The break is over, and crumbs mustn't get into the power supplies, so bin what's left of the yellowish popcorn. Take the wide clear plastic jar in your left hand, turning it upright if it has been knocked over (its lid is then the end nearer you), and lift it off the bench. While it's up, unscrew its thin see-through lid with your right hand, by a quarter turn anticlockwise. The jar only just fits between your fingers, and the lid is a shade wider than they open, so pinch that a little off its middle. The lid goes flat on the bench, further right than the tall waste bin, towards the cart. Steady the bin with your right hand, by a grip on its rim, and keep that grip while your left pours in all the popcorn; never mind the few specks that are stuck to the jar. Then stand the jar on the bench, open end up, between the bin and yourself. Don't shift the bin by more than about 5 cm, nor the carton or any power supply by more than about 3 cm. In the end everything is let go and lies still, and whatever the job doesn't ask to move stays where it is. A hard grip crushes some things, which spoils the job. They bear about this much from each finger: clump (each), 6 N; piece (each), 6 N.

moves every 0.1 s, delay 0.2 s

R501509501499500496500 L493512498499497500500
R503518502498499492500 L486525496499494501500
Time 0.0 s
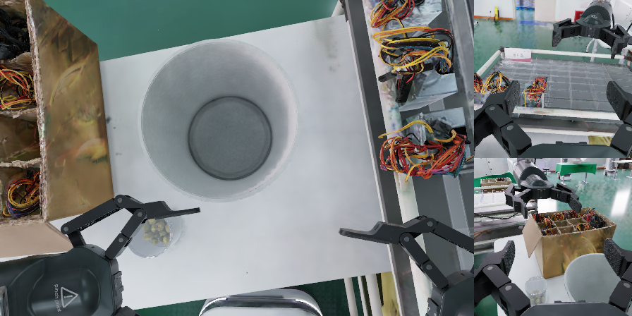C585 R511588225402510519520505598097e615583159 L491586227597511522523497403096e383580161

R505523502497499490500 L483533494498492502500
R505524502497499490500e506484506 L483530495498492501500
R505525501497499489500e507483506 L483530495498492501500
R507523503498500489500 L483530495498492501500
R506524503498500490500 L483530494497492501500
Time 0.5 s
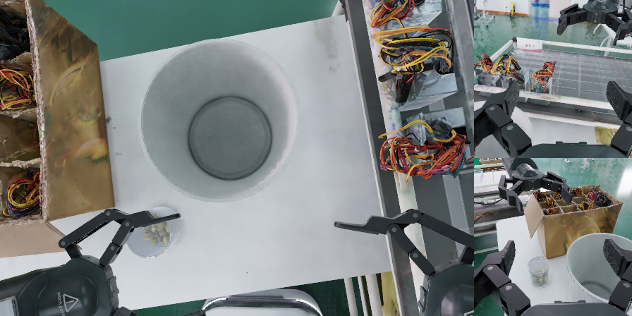C585 R512598226404524516519508598097e617578163 L484599225594513533534496406096e381581149

R506526503497499490500 L483531494497491501500
R505526502497499489500 L483530493498491501500
R504525501497499489500e501486510 L484530493498491501500
R504525501498499489500e501485510 L485530493497491501500
R507525503497500489500 L484530493497491501500
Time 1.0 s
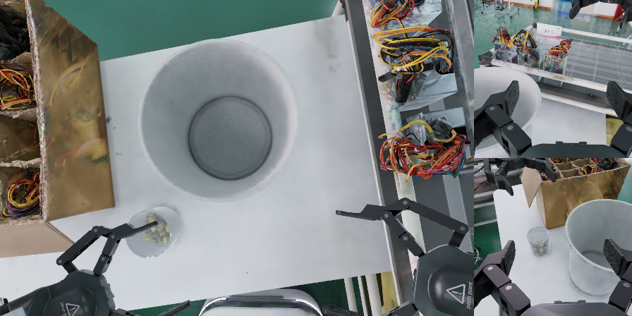C585 R515612227411544513519510598097e617573168 L475616222586517548549495413096e381582132

R507525502497499490500 L484529493498491502500
R504525501497498490500 L483530493498490502500
R504525501497499489500 L484529492498490501500
R504525501498499489500e496488513 L484530492497490501500
R504526500498498489500e496487514 L483530492497490502500
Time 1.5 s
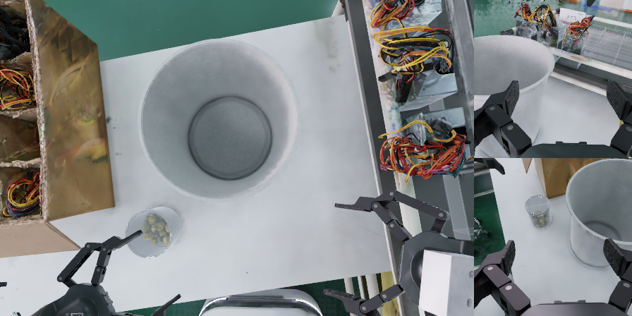C585 R518623228420559510520512597097e615569174 L468630218578521559561494421096e385584119

R505525502497499489500 L483530492498490502500
R504524502497499490500 L483530491497489502500
R504525500498499490500 L483531491497489502500
R505525499498499489500 L484530490498490503500
R504524500498499489500e489489517 L483531491497490503500
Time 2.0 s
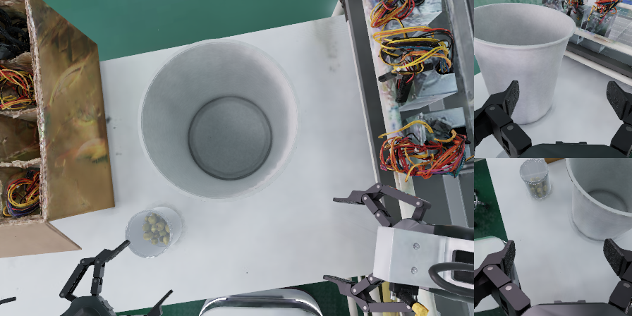C585 R521638228434575505522513597097e611564183 L459647214564527572576494435096e394587106

R504524500498499489500e487488518 L484531490497489502500
R504524501498499489500 L483532490497489502500
R503524500498498489500 L484532490497489502500
R503523499498498489500 L484531491497489503500
R504523498498499489500 L485532490497490503500
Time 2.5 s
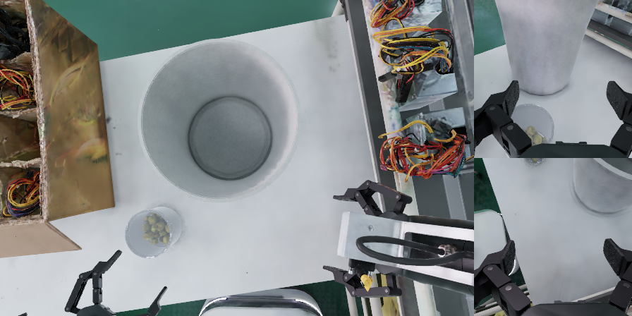C585 R524649228449586501524513596097e605561190 L452661210550532580586496449096e404591097

R504523498498499489500e483492516 L485532490497490503500
R504523497499499489500e482491515 L486532492497489503500
R503522499499500490500 L487531493497489503500
R504522497499499490500 L487533494497490503500
R504522496500499489500 L488533495497490503500
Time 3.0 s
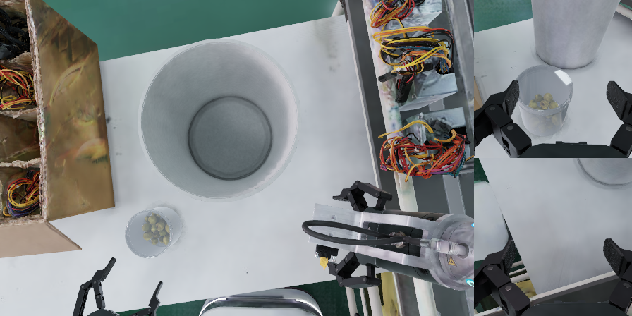C585 R526661227467594497526512596097e596559198 L445677206532539586594499465096e416595092

R502514496500499494500 L494520497498493501500
R501512496500499495500 L497518499498494501500e507505502
R504514497500500493500e486494509 L495520502498494502500e507506505
R501514495500499493500e483493510 L497522500498494500500
R499506499500499497500 L499511500499497500500
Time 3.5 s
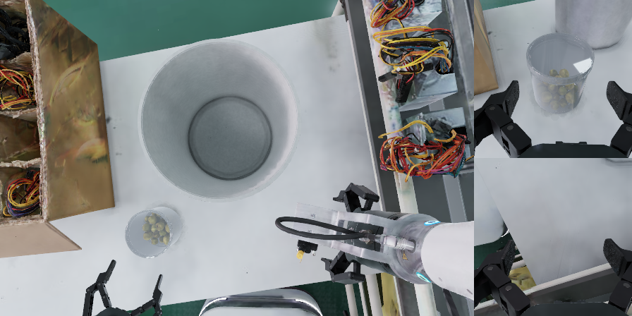C585 R529671225482598496528509596097e588560204 L440691204517544588598503480096e426600092

R499504499500499498500 L499508501499497500500
R501505499500500497500 L499510502499497501500
R501506498500499497500 L500511502499497501500
R502506498500500497500 L499508502500497501500
R502505498 L499508501499497501500e498502503
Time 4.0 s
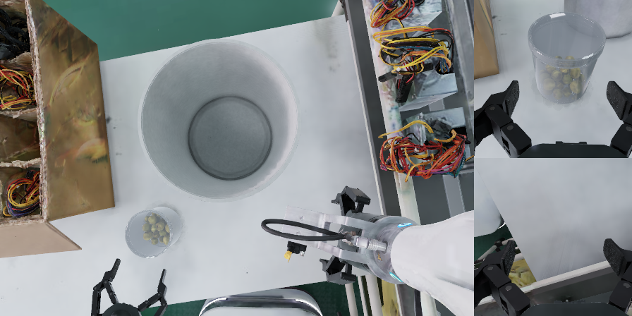C585 R529674224487599496528508596097e583559206 L440696205512546588599503484096e430602093

R501505498500500498500e494495504 L500507502e495501503
R501505498500500497500e492494504 L499507501499498499500
R499503499 L499508501
R498502499 L500504501
L500500501
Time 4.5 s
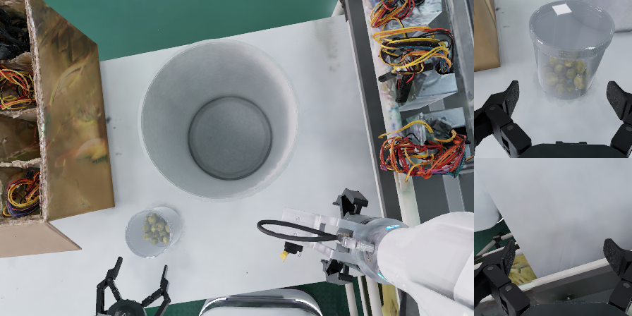C585 R530676223491600496529507596097e580558207 L440701205509547588599504488096e431604095

hold
hold
hold
hold
L505502514500502501500
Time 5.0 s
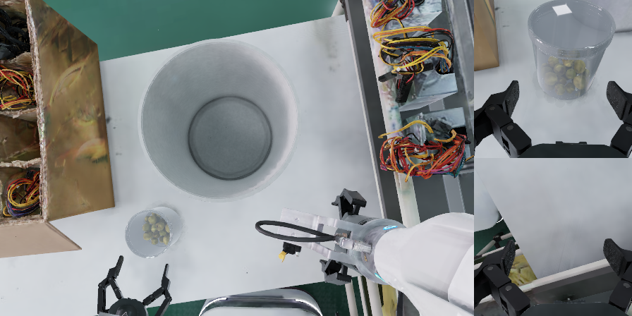C585 R530677223491600496529506596097e580558208 L440701206509547588599504488096e431605096

L511504528501505501500
L510500525502504500500
L505507521
L507516524
L508513528
L507510523e496510523
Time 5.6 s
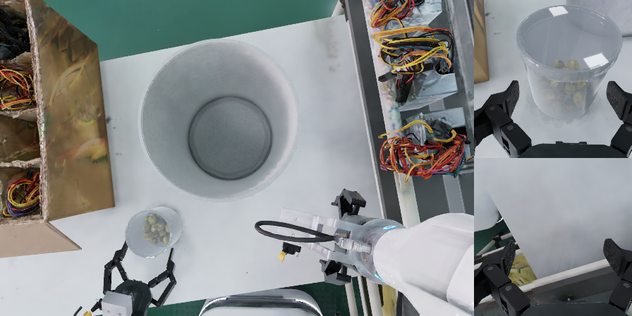C585 R530677223491600496529506596097e580558208 L443704216511547588599505485096e430609103

L505508515e494506516
L502505511
L500503505500500500474
L501500503500501500474
L501499501500501500477
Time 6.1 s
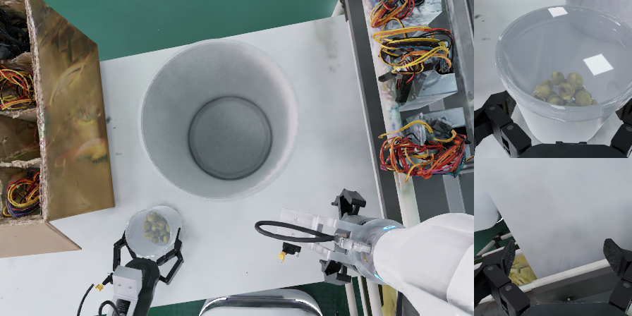C585 R530677223491600496529506596097e580558208 L445709224511547588599505485094e430613112

L500499501500500500477
L501499501500500500477
L501494500
L501488500
R501499500 L513486500500505500490
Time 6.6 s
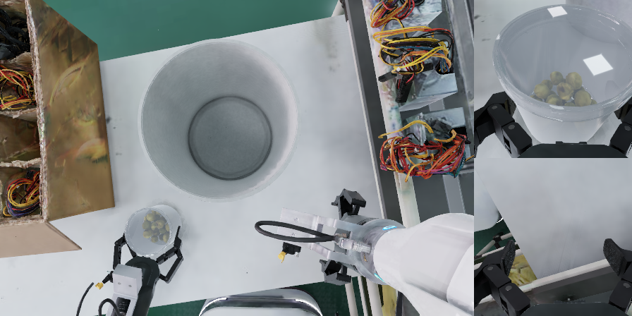C585 R530677223491600496529506596097e580558208 L445708225512547588599505484094e430613112

R502499500e500495501 L526488500500509500490
R502498500499501500500 L532488500501510500490
R501497500499502500500 L533489500500509500490
R500498500 L533491500499509500490
R500498499 L533492500500510500490e483496504
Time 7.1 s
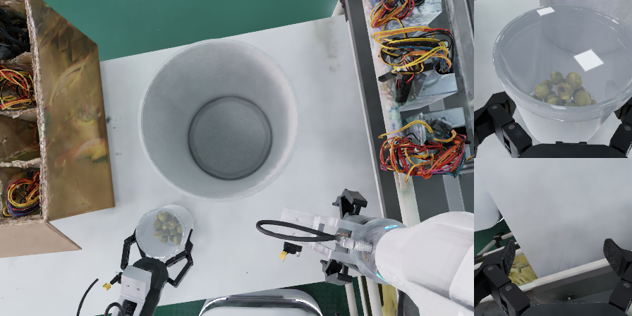C585 R530676223491600496529507595097e580557208 L455702225521546586596504474094e425610108

R500498498500501500500 L533494499500510501490e483497507
R500497498 L532494502499509500490
R501498500500501499500 L534494503499509500490
R501498500499502499500 L533495502499509501490
R500498499 L534496501499510500490
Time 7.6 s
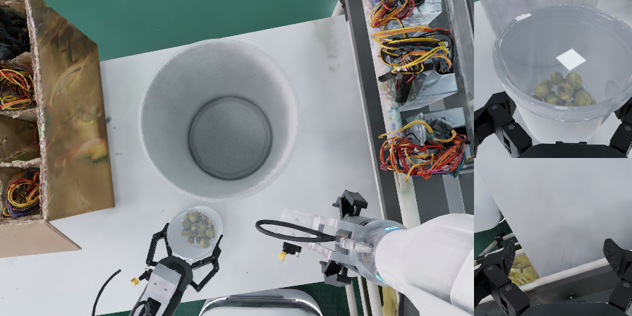C585 R530676223492600496531507595097e580556208 L473698224535547581591503458094e419609111

R499498498 L534496501499510500490
R499497498500501500500 L532496502500509501490
R499497499 L534496501500509501490
R500498500500502500500 L534496501499509501490
R500498499 L533495502499509501490
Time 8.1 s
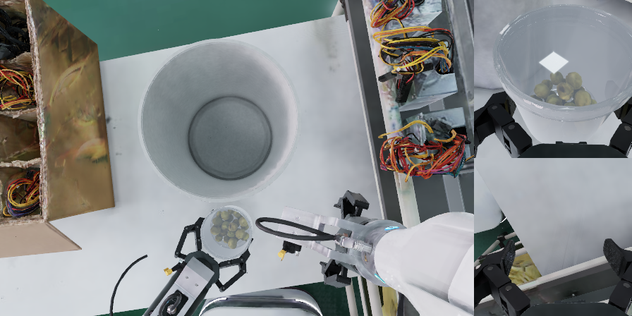C585 R530675223492600495533507594097e579556208 L492697224549549572582503443094e414610120

R500497499 L533495503499509501490
R500497499499501500500 L533496503499509501490
R500497499 L533495503499509501490
R499498499500502500500 L533494503499509501490
R498498499 L519496503500506501490
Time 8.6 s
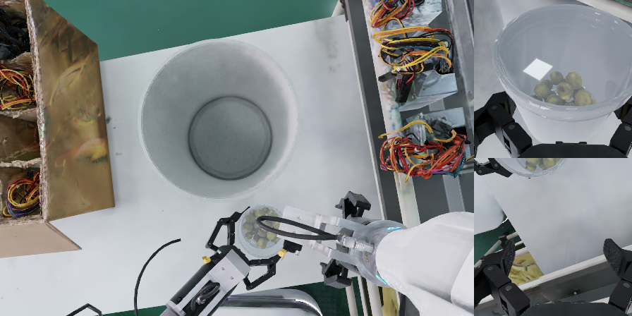C585 R530674222493600494535508594097e579555208 L509695224559552562572501430094e411610133

R499498500e498495501 L516496503500505501490
R500498501 L518498500499505501490
L521494502499505501490
L512497501
L510497502500502500490
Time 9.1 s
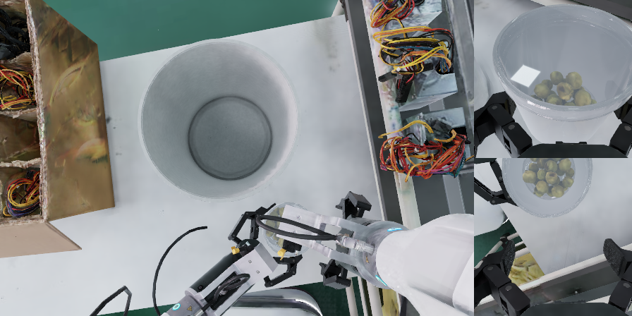C585 R530674222492600495535507593097e579554208 L519693224564553555565502424094e410610145

R500499499499501499500 L510499500500503500490
L512496501
L510497501499502500490
L509497500
L508496502500502500490
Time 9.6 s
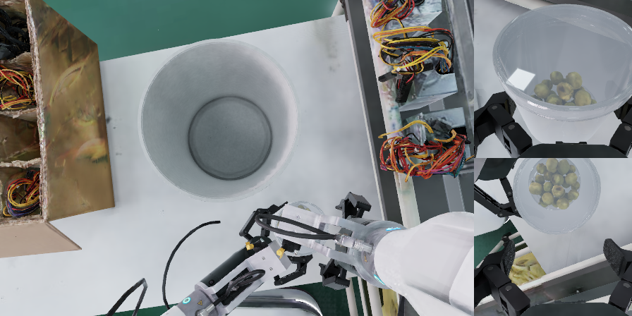C585 R530673222493600494536508593097e578554209 L524693225566554552561502421094e410609152

L509498500
L508498501500502500490
L505499500
L501499501
hold
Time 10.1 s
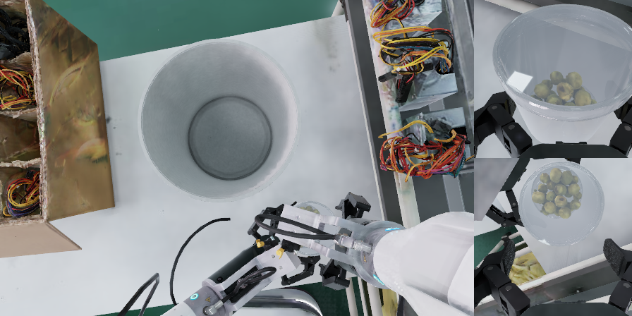C585 R530673222493600494536508593097e578554209 L527692225567555550559501419094e411609156

hold
R500509502501501499500
R500518504502501498500
R498520502
R496516501
R496512501
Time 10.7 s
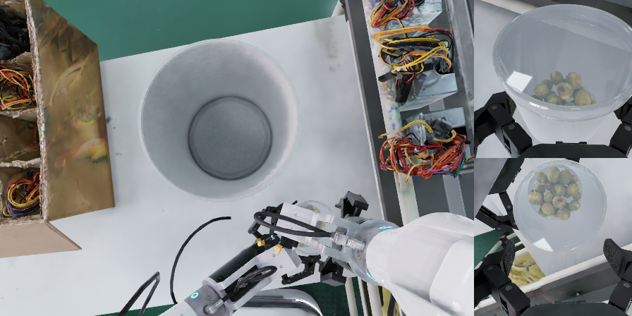C585 R530678222495600495538506592097e577556209 L527692225568555550559501419094e411608157

R496509502
R497505502500499500473
R498502501500499500473
R499501501501499500479
R500501501501500500479
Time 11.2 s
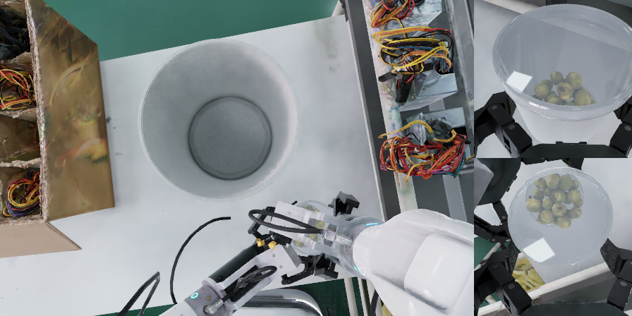C585 R528682223495600495537506593091e574559209 L527692225567555550559501419094e411608157

R500501501500500500479
R501501503500491501490
R501501505501483501490
R501500505501481501490 L501498500
R501500505501481501490 L501499500
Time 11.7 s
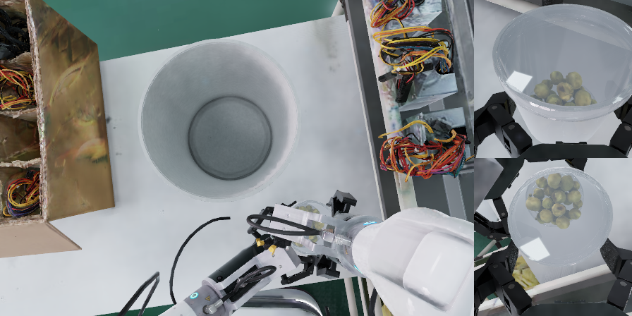C585 R528682224495600495525506597091e574560209 L527692225567555550559501419094e411608157

R500500505501481501490e499506499 L501499500
R500501504501481501490e498507499
R499501504501481502490
R499501504500481502490
R498501504500482501490
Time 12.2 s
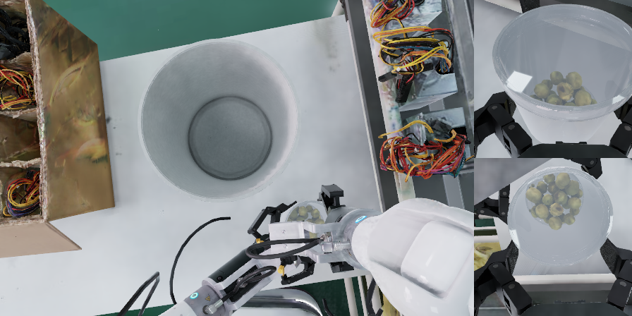C585 R529682226494600495488504599090e573561209 L527692225567555550559501419094e411608157

R498501504501481501490
R498501504501480501490
R498501504501481501490
R497500503500481501490
R497500503500481501490
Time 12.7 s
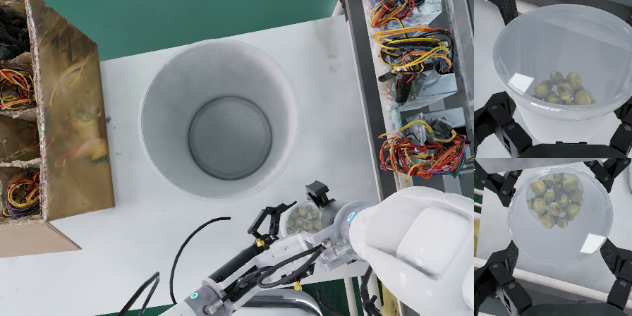C585 R528683228493600494456502590090e571561210 L527692225567555550559501419094e411608157

R497500502501481502490
R497501502501481502490
R497501502500481501490
R496501502500481501490
R496501501501481501490
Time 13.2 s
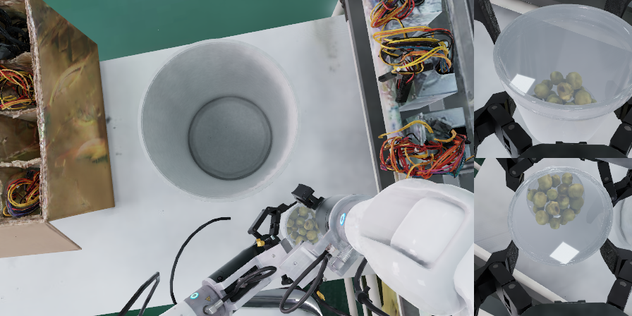C585 R527683230493600493427500568090e569561210 L527692225567555550559501419094e411608157

R496500500501481501490
R496499500500481501490
R496499500500481501490
R497494499500489501490
R499489499
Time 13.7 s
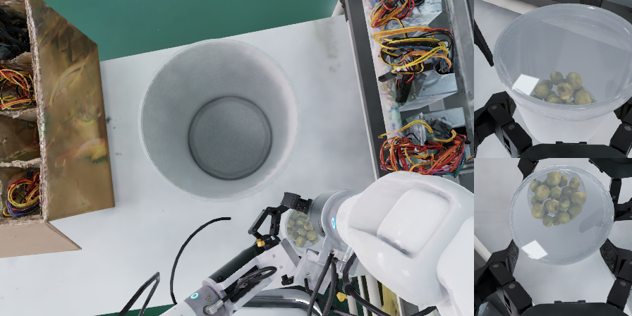C585 R525683232493599492408497538090e567560211 L527692225568555550558501419094e411608157

R500483500 L498501501
R500480500 L498502501
R500487500 L499502500
R500495500 L499502499
hold
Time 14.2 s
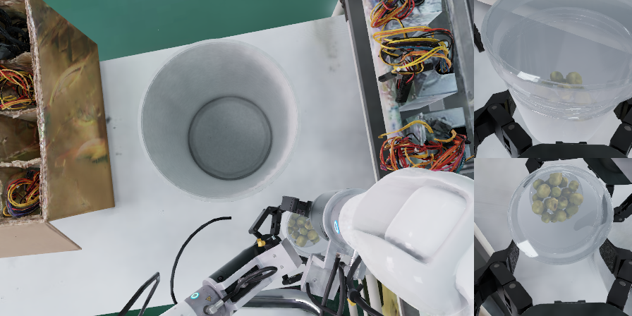C585 R525676232494599492405497532089e567557211 L527691225568554550558501419094e411608157

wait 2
R508498500500504498490 L489500494501502500490
R516496502501508497490 L477500489502504500490
R521498503502508496490 L468502488502504501490
R522501503502508496490 L468501488502504501490
R520507501501509496490 L471495488502506500490
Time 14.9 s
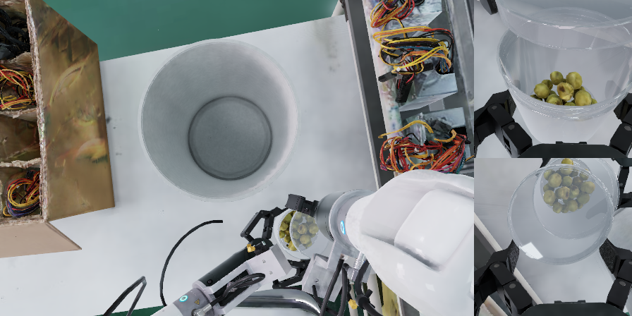C585 R528675232495600493408499539089e568555211 L522691222570553548556503417094e406606156

R519511501501509496490 L470492488501506500490
R515519500502509497490 L472483491501507500490
R511524500502510498490 L475476492501508499490
R509523499502509498490 L479476495502507499490
R508524501502508499490 L481477495501507500490
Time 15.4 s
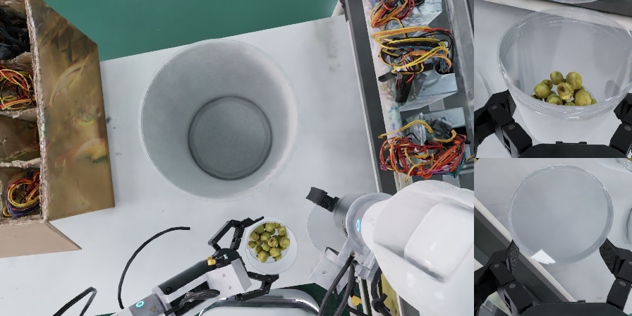C585 R536680233500600495416503554089e571558210 L508686216575552542546504412094e395597156

R506527501502507500490 L484473494500508499490
R507530500502508500490 L485469498501508499490
R506531500502507500490 L485471497501507499490
R506532501502507500490 L487471497501507499490
R506532501502506500490 L488471497501506499490
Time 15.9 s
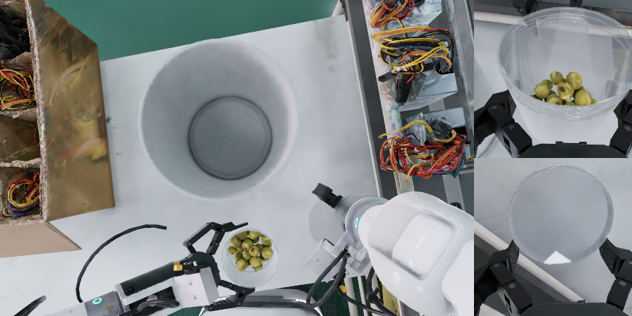C585 R539693232501600499425501566089e572566208 L500672214581550532535504406094e386583162

R505532501502505501490 L489470499501506499490
R504532501502505501490 L490470499501506499490
R505531501502506501490e502525488 L490470502501506499490
R504530501502505501490e502524487 L491470501501506499490
R502526500502502501490 L493468505502505500490
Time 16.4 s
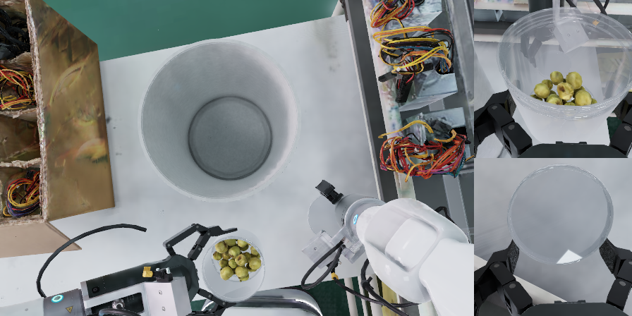C585 R542711233499600502434498575089e572577204 L494655213585547522523504403094e381571166

R502522501 L494466507502505500490
R499515501 L496474506502504500490
R498511500 L498479506501503500490
R497510500 L498478506501503500490
R497506499500500501514 L498484506
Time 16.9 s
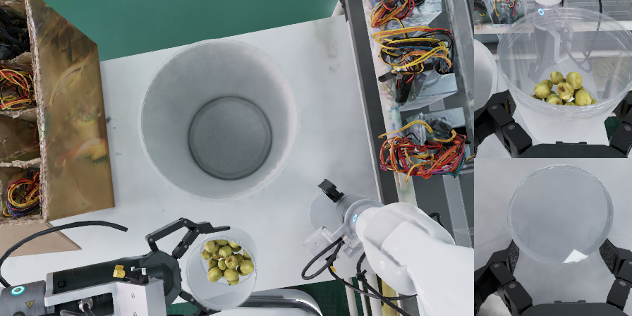C585 R544721233499600504435496576089e571584200 L492641216587546517516506402094e379564168

R496502500500500501507 L498496503
R497500500500500501506 L498501500
hold
hold
hold
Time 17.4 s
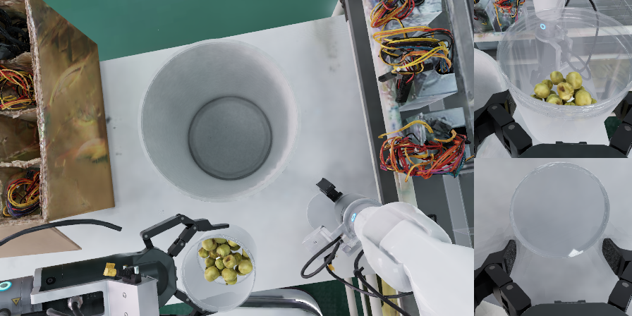C585 R543722233498600504435496576095e570585200 L492637217588545516514507401094e379562170

hold
R499491500
R499481500
R498471503500496500500
R497466503500493500500
R497476502500495500500
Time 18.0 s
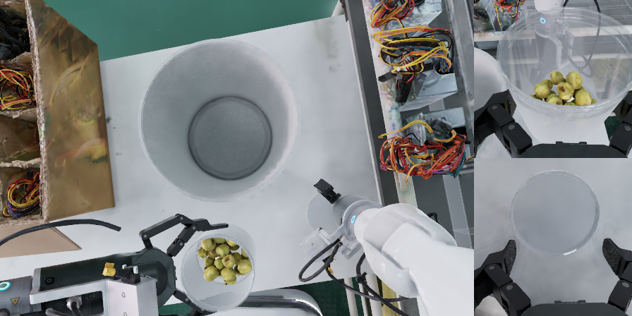C585 R541717233497600504435495576095e572583201 L492637217588545516514507401094e379562170

R497477502500494500500
R495470502500491501500
R495470505501491502500e510487503
R496470504500491501464e510488502
R497467504500490501464
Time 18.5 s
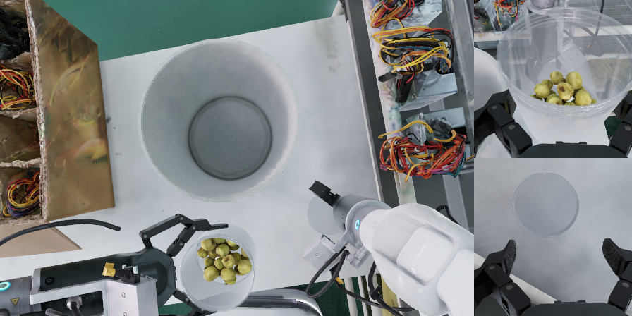C585 R538703234495600504425494566095e577574204 L492637217588545516514507401094e379562170

R493465505501490502473
R495466504501490501492
R494466504501490501500
R493464505501490502500
R497478503500494501500
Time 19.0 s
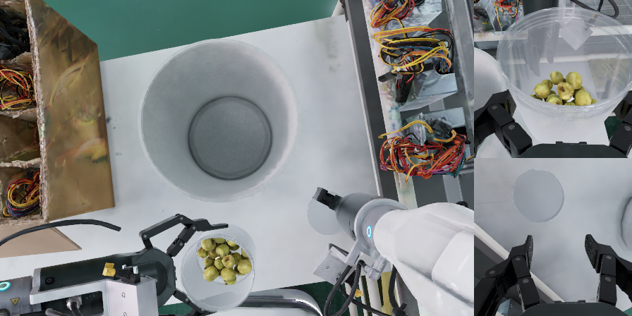C585 R535686236491600503414491550060e580565206 L492637217588545516514507401094e379562170

R497478504501494500500
R494471503501491500500
R490464507502489501500
R494477504501493501500
R494477505502493500500
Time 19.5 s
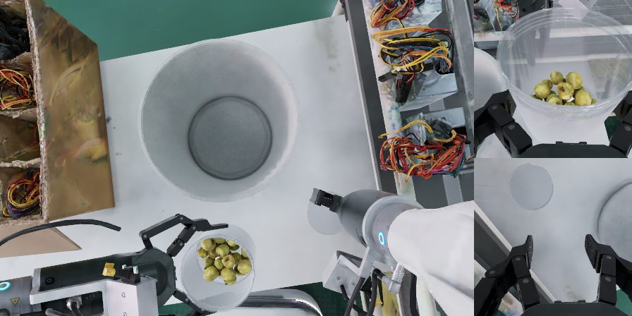C585 R532671238489599503408489536060e581556207 L492637217588545516514507401094e379562170

R493471507502491500500
R490464511503489500500
R494479506502494500500
R494481510504494500500e497479501
R493476516505491500500e497475501
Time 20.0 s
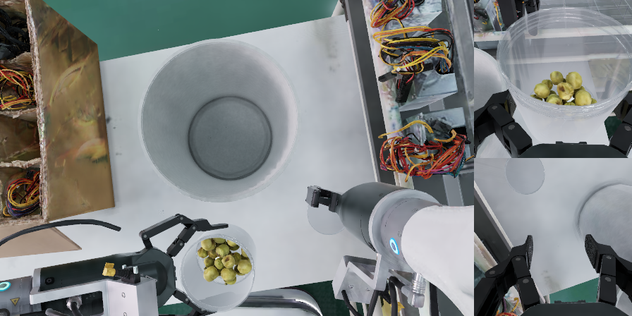C585 R528657242488599505403487522060e580547209 L492637217588545516514507401094e379562170

R491472521507490500500
R490480523507491499500
R488485527509490498500
R485489532510490498500
R485493533510490499500
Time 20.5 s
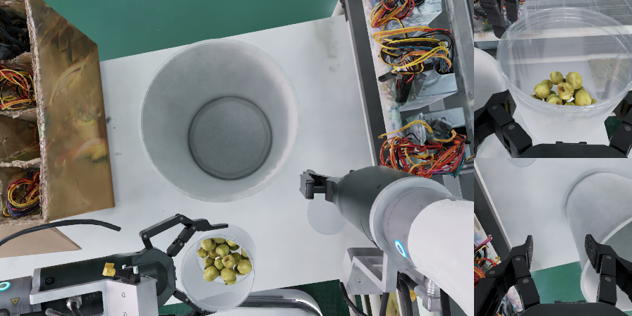C585 R524646253487598515401487504060e578539209 L492637217588545516514507401094e379562170

R492497520506495499500
R494500517505496499500
R492500520506495498500
R491500520507495498500
R494500511504497499500
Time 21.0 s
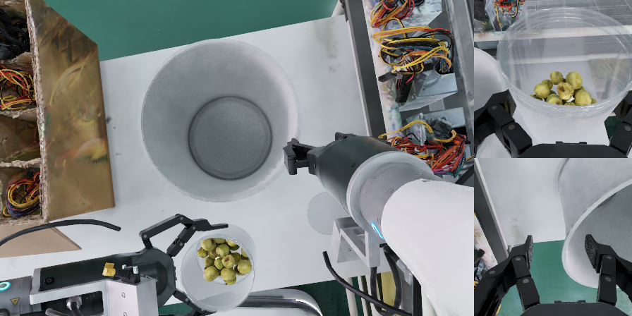C585 R519644264487596525401488491060e575539210 L492637217588545516514507401094e379562170

R496501509503497499500
R496501511504497499500
R495501510504497499500
R496501508503498499500
R496501508503498500500
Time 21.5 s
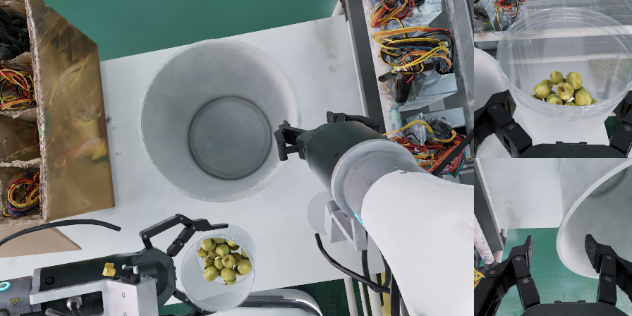C585 R516644270486594531402491485060e573540211 L492637217588545516514507401094e379562170

R497501507502498500500
R498501507502498499500
R499501507503499499500
R498501504
hold
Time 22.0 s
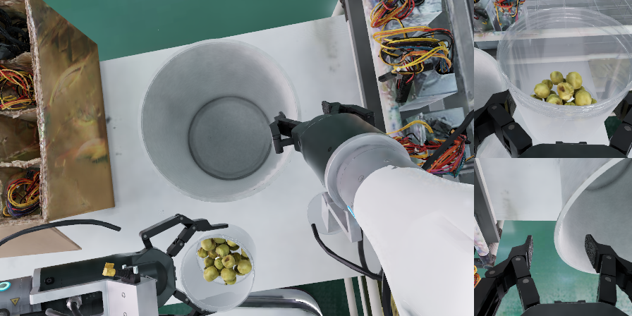C585 R515644274486593535402492481060e572541211 L492637217588545516514507401094e379562170

hold
hold
R500508504 L498494512504498500490
R498516507 L495488524508497500490
R497520507 L493485533510495499490
R496519507501500501500 L493485534510495499490
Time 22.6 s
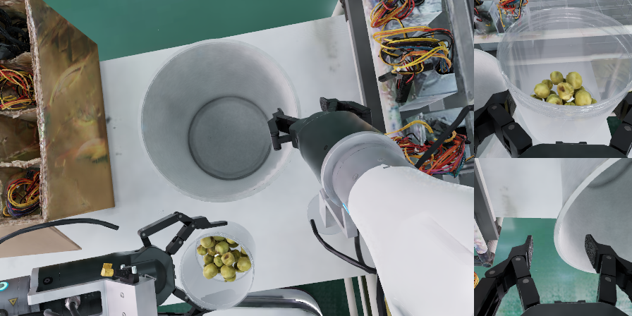C585 R515647275486592536402492481060e572542211 L491635220588545518515511402094e379562169

R496520508501500501489 L493488535509495500490
R497522509500500500489 L494489536510494500490
R497517507500500499477 L495492536510494500490
R496511504500500500483 L496493534509494500490
R497505502500500500460 L496494536510494500490
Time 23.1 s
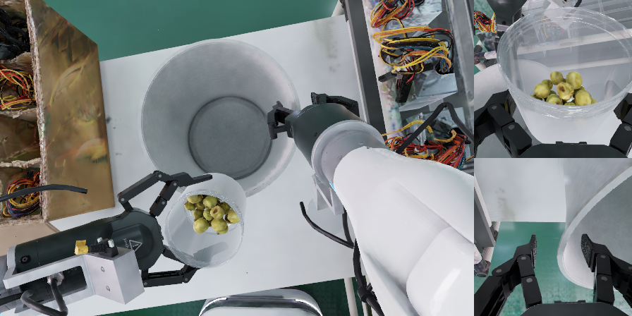C585 R514657279486592537402492481048e569549212 L488629237585539534523529407094e378562167

R500502501500500500462 L497494535510494500490
R499500500500500500474e500506500 L497496535510493500490
R501501499500500499485e500506499 L497496535510493500490
R502501499500500499485 L499496533509494500490
R502501499500500500485 L498496534510493500490
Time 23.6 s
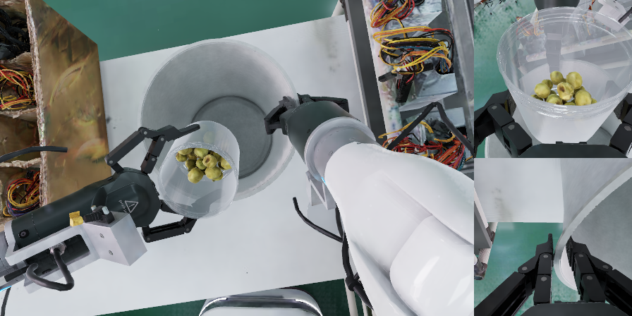C585 R512659280485592537402492481015e568552212 L486627254581532550532546417094e380567167

R502501499 L498496533510493501490
R502501499 L499498532509493501490
L501495532509493500490
L500497531509493500490
L500497530509493500490
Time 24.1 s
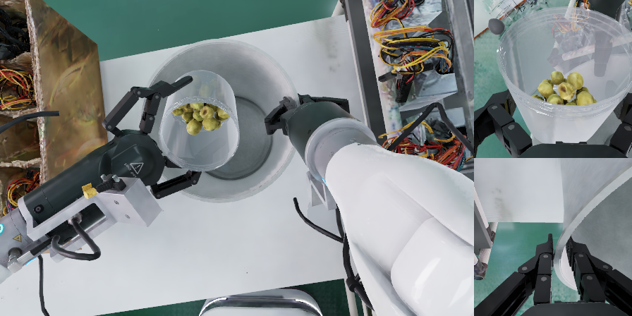C585 R512659280485592537402492481015e568552212 L486625271574523564540561431094e384577167

L500497529508492500490
L501497526508493500490
L501497524508494501490
L501499515504496500490
L501500505508500508490
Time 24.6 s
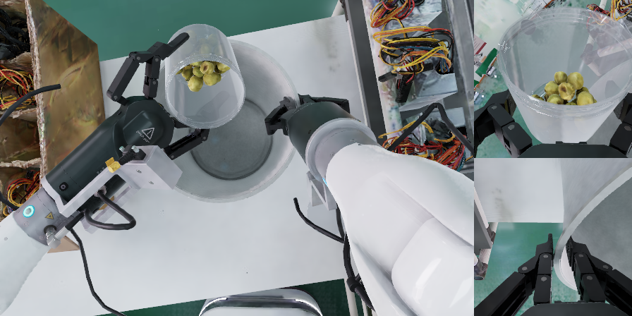C585 R512659280485592537402492482015e568553212 L486624286565513575546572448094e392589166

L499501501515503517490
L500501500521505524490
L501501500524506528490
L500501500527506531490
L501500500529507533490
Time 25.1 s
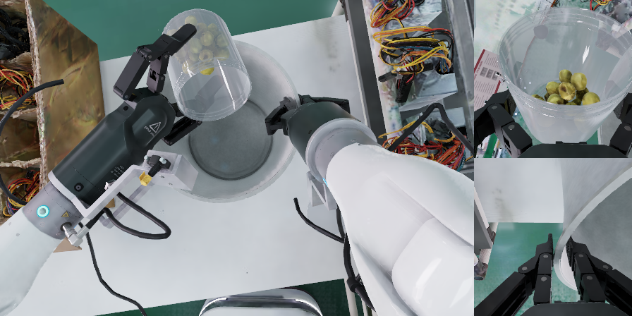C585 R512659280485592537402492482015e568553212 L486625288565510575516595474094e396594165

L502501499530508534490
L501501500530508535490
L500502500530507535490
L500500500530507535490e512513494
Re499505500 L501501499528507532490
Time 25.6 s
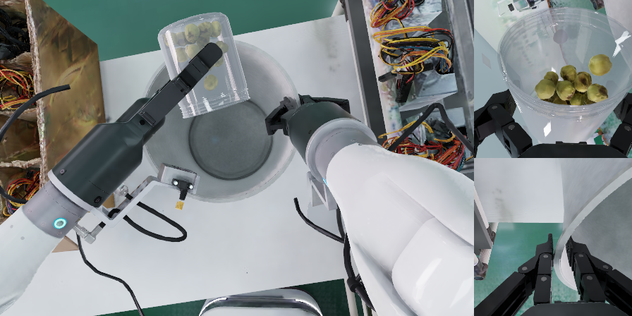C585 R512659280485592537402492482015e568553212 L485626289569511572459588526094e399597163

Re499506500 L501501499527506530490
L501495500521501518490
L501488500516497508490
L502491499508498502490
L500493500504498500490
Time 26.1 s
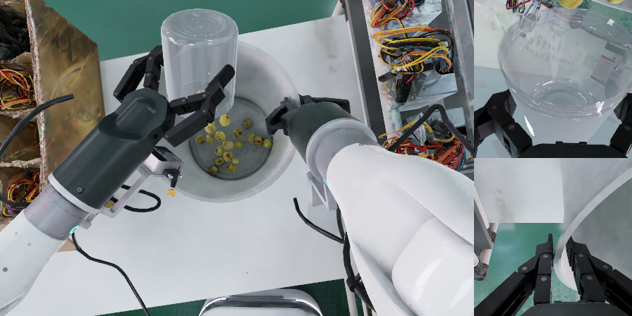C585 R513659280485592537402492482015e568554212 L483624291569510572430537561094e405604160

L498491501505498501490
L501492499504499501490
L501493500503499501490
L499493501504499501490e512508496
L499494500504499501490e515509495
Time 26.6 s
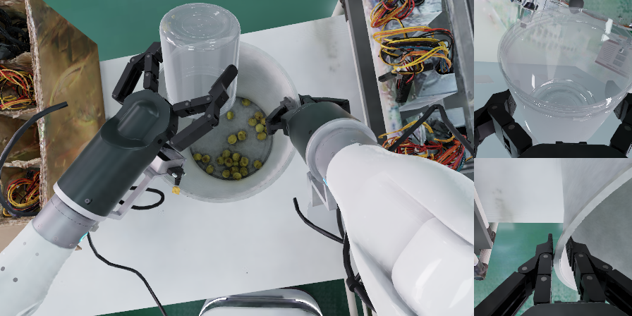C585 R513659280485592537402492482015e568554212 L484619290567505574428529563094e409608156

L500495499503499501490
L501497499
hold
hold
hold
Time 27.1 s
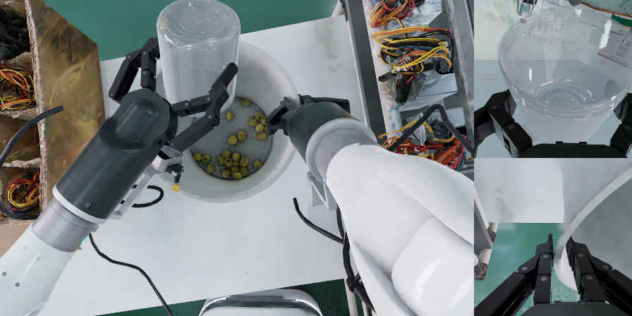C585 R513659280485592537402492482015e568554212 L484616290566502575427524564094e413610154

L499501501491499488490
L499500500483499477490
L500500500477499468490
L499500501472498462490
L499501501470498461490
L499499501470499461490
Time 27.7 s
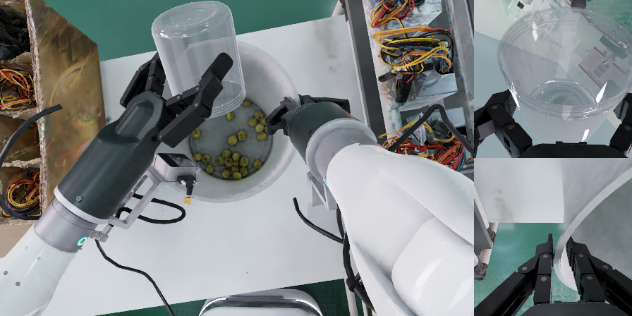C585 R513659280485592537402492482015e568554212 L485617290565499576444567549094e411609155

L499498501474499464490
L498500501476498468490e494496502
L494505490484499478490
L489506480493501488490
R500500500500500500540 L485511472494501490490
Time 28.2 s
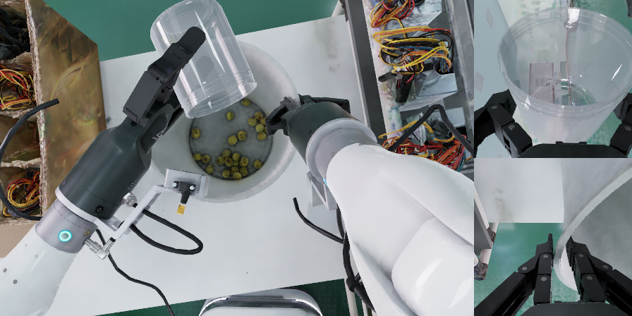C585 R513659280485592537402492482015e568554212 L486616288561496579501600504094e406606155

R500500500500500500540 L483510470494500491490
R498499501500500500538 L489507479496500494490
R497498502500500500519 L490506479496501494490
R497498502500500500506 L487506474495500491490
R497499501 L485511470493500490490
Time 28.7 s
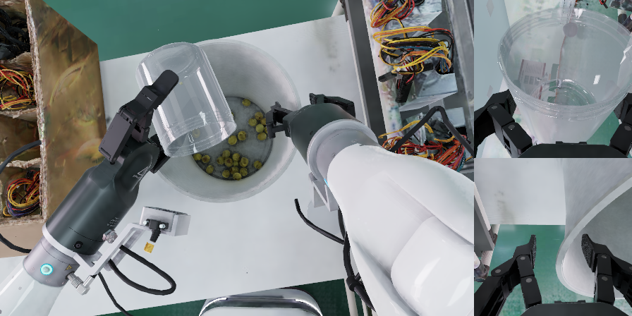C585 R513659280486592536402492482057e568554212 L480620275562494579517598494094e404607142

R499499501 L486509470493500490490
L485508470493499491490
L486508469493499491490
R500497499 L488508468493500490490
R500495498 L487508469493499490490
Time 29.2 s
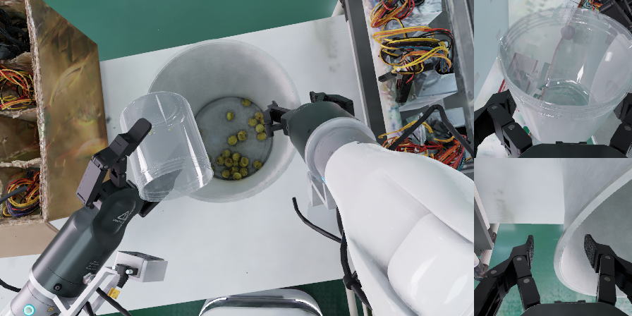C585 R513659280486592536402492482058e568554212 L473624259560494580534592482094e403605129

R501491496 L487510469492499491490
R503488495 L489510469492499491490
R505483494 L490510469492498492490
R505481493 L491512468492498492490
R505478492500500500537e510491498 L495514469492498492490
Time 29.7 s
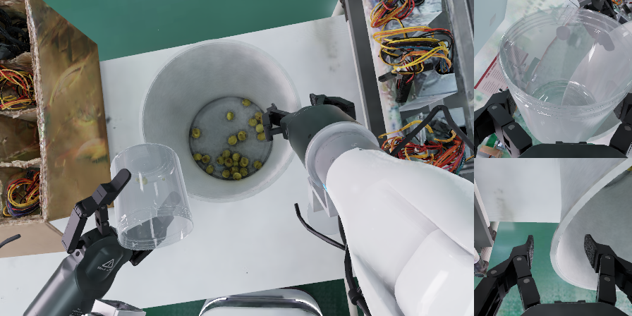C585 R513655278486592536402492481058e569551212 L467628244558495582547584472094e402601117

R505477491500500500537e509490498 L497517472491497492490
R506478492499501500527 L500521474490497493490
R506479492498501500509 L502523476490497493490
R504488495 L504527481490496493490
R503496499 L507530484490496494490
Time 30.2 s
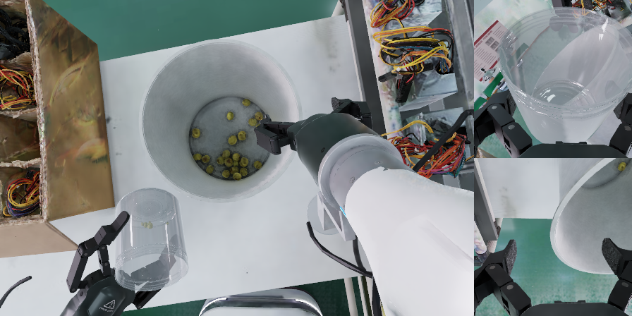C585 R514644274486592536402492481094e572546211 L466636230554501584558571461094e404597105

R502500499 L510532487490496494490
L511532489490496494490
L512533492489496494490
L513532494489497494490
L514532496490497495490
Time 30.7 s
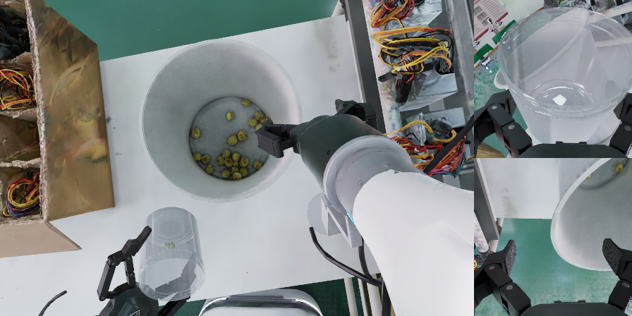C585 R515642273486593535402492481095e572544211 L470651223549511587568557454094e411598100

L514531498491496495490e516509500
L515532498490496495490
Re500494500 L516532498490496495490
Re500494500 L516531500490496495490
L516531500490496495490
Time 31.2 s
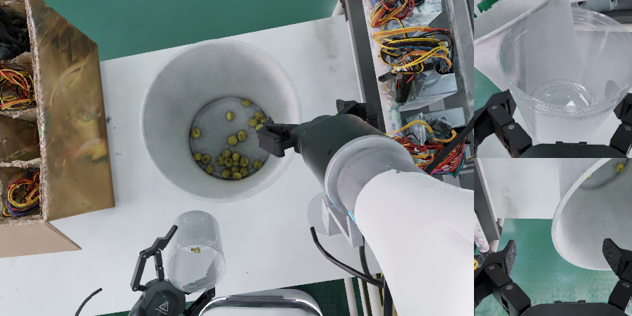C585 R515642273486593535402492482095e572543211 L478669221544524586576540450094e417602100

L515531501491497495490
L515531500490497495490
L515531501490496495490
L516531501490496495490
L516532501490496495490
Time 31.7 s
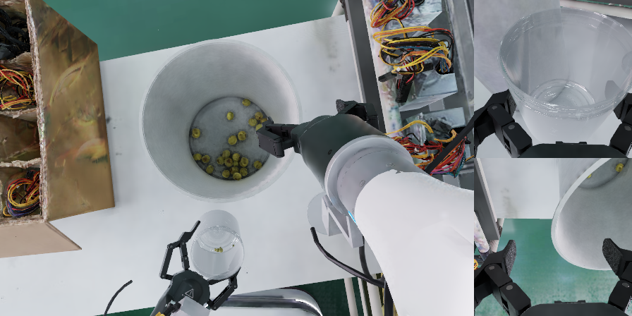C585 R515642273486593535402492481095e572542211 L484683221542535584582526449094e423606103

L515532502491496495490
L514532501490496494490
L512531501490496494490
L506527502495498497490
L503525501
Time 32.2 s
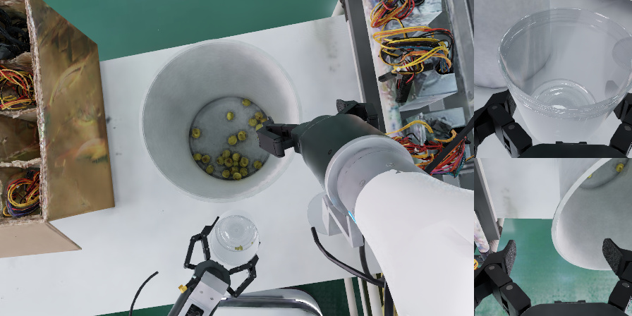C585 R515642273486593535402492481095e572542211 L492700222539547579588507452094e429612110

L501518501
L501510502e501504511
L501503502500499500514e497501506
hold
hold
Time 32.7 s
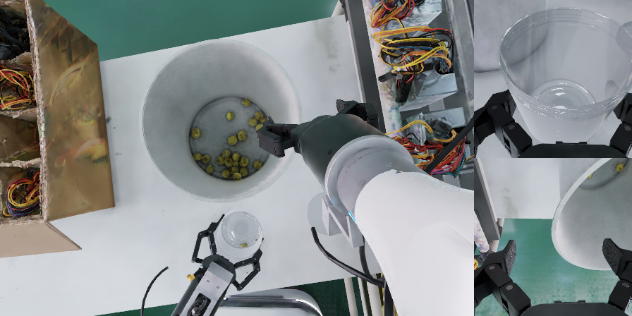C585 R515642273486593535402492481095e572542211 L493708222539548579588507452094e433615116

L499502499
L499502499
hold
L497494494
L493489488
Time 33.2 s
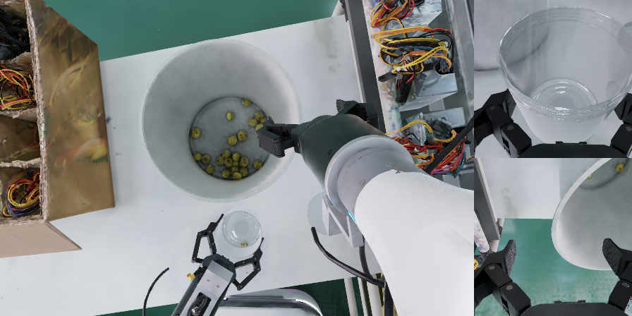C585 R515642273486593535402492481095e572542211 L493709222539548579588506453096e431614116

L487485479
L484484477
L486486479
L489489483
L491490487
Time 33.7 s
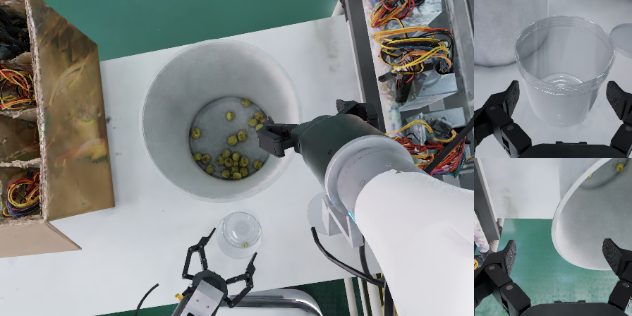C585 R515642273486593535402492481095e572542211 L488701213539548579588506453096e426609107

L492492489
L493494491
L494496493
L495496495
L496496495
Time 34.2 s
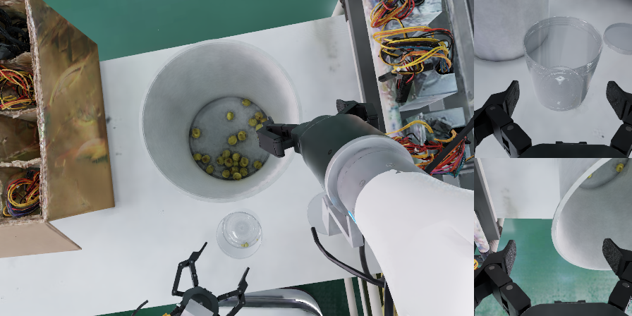C585 R515642273486593535402492481095e572542211 L485697208539548579588506453096e422605101

L496496494e492495498
L495497494e491495498
L496498495
L499499498
hold
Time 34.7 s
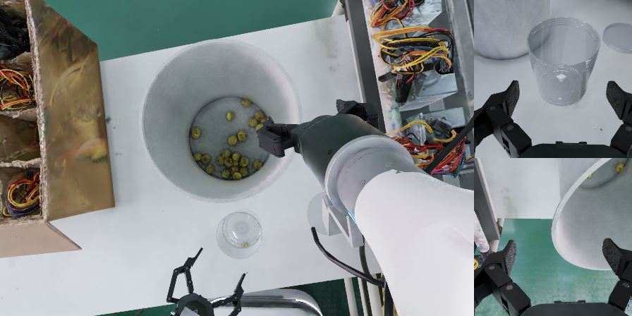C585 R515642273486593535402492481095e572542211 L483695206539548579588506453096e420603099

hold
hold
hold
hold
hold
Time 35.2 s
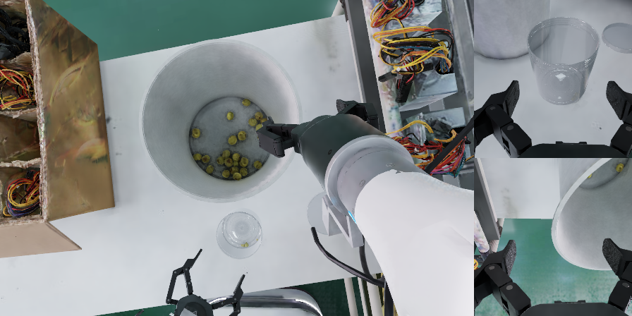C585 R515642273486593535402492481095e572542211 L483695206539548579588506453096e419602099

hold
hold
hold
hold
hold
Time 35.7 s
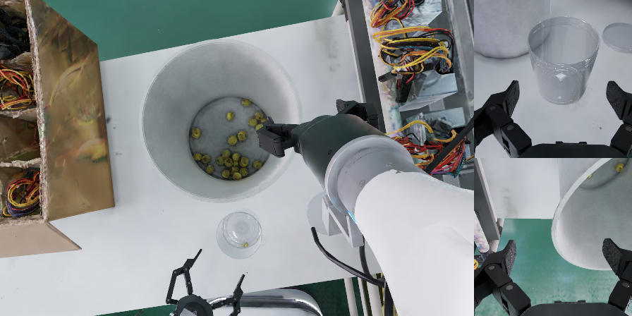C585 R515642273486593535402492481095e572542211 L483695206539548579588506453096e419602099

hold
hold
hold
hold
hold
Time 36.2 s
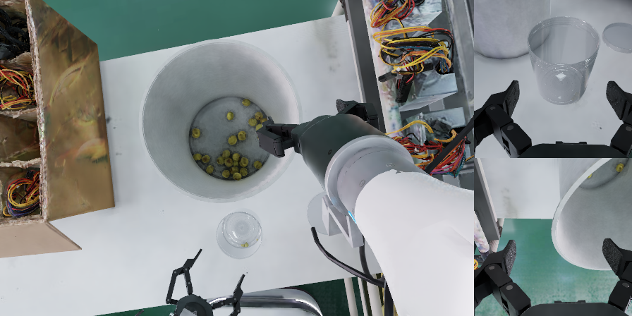C585 R515642273486593535402492481095e572542211 L483695206539548579588506453096e419602099

done
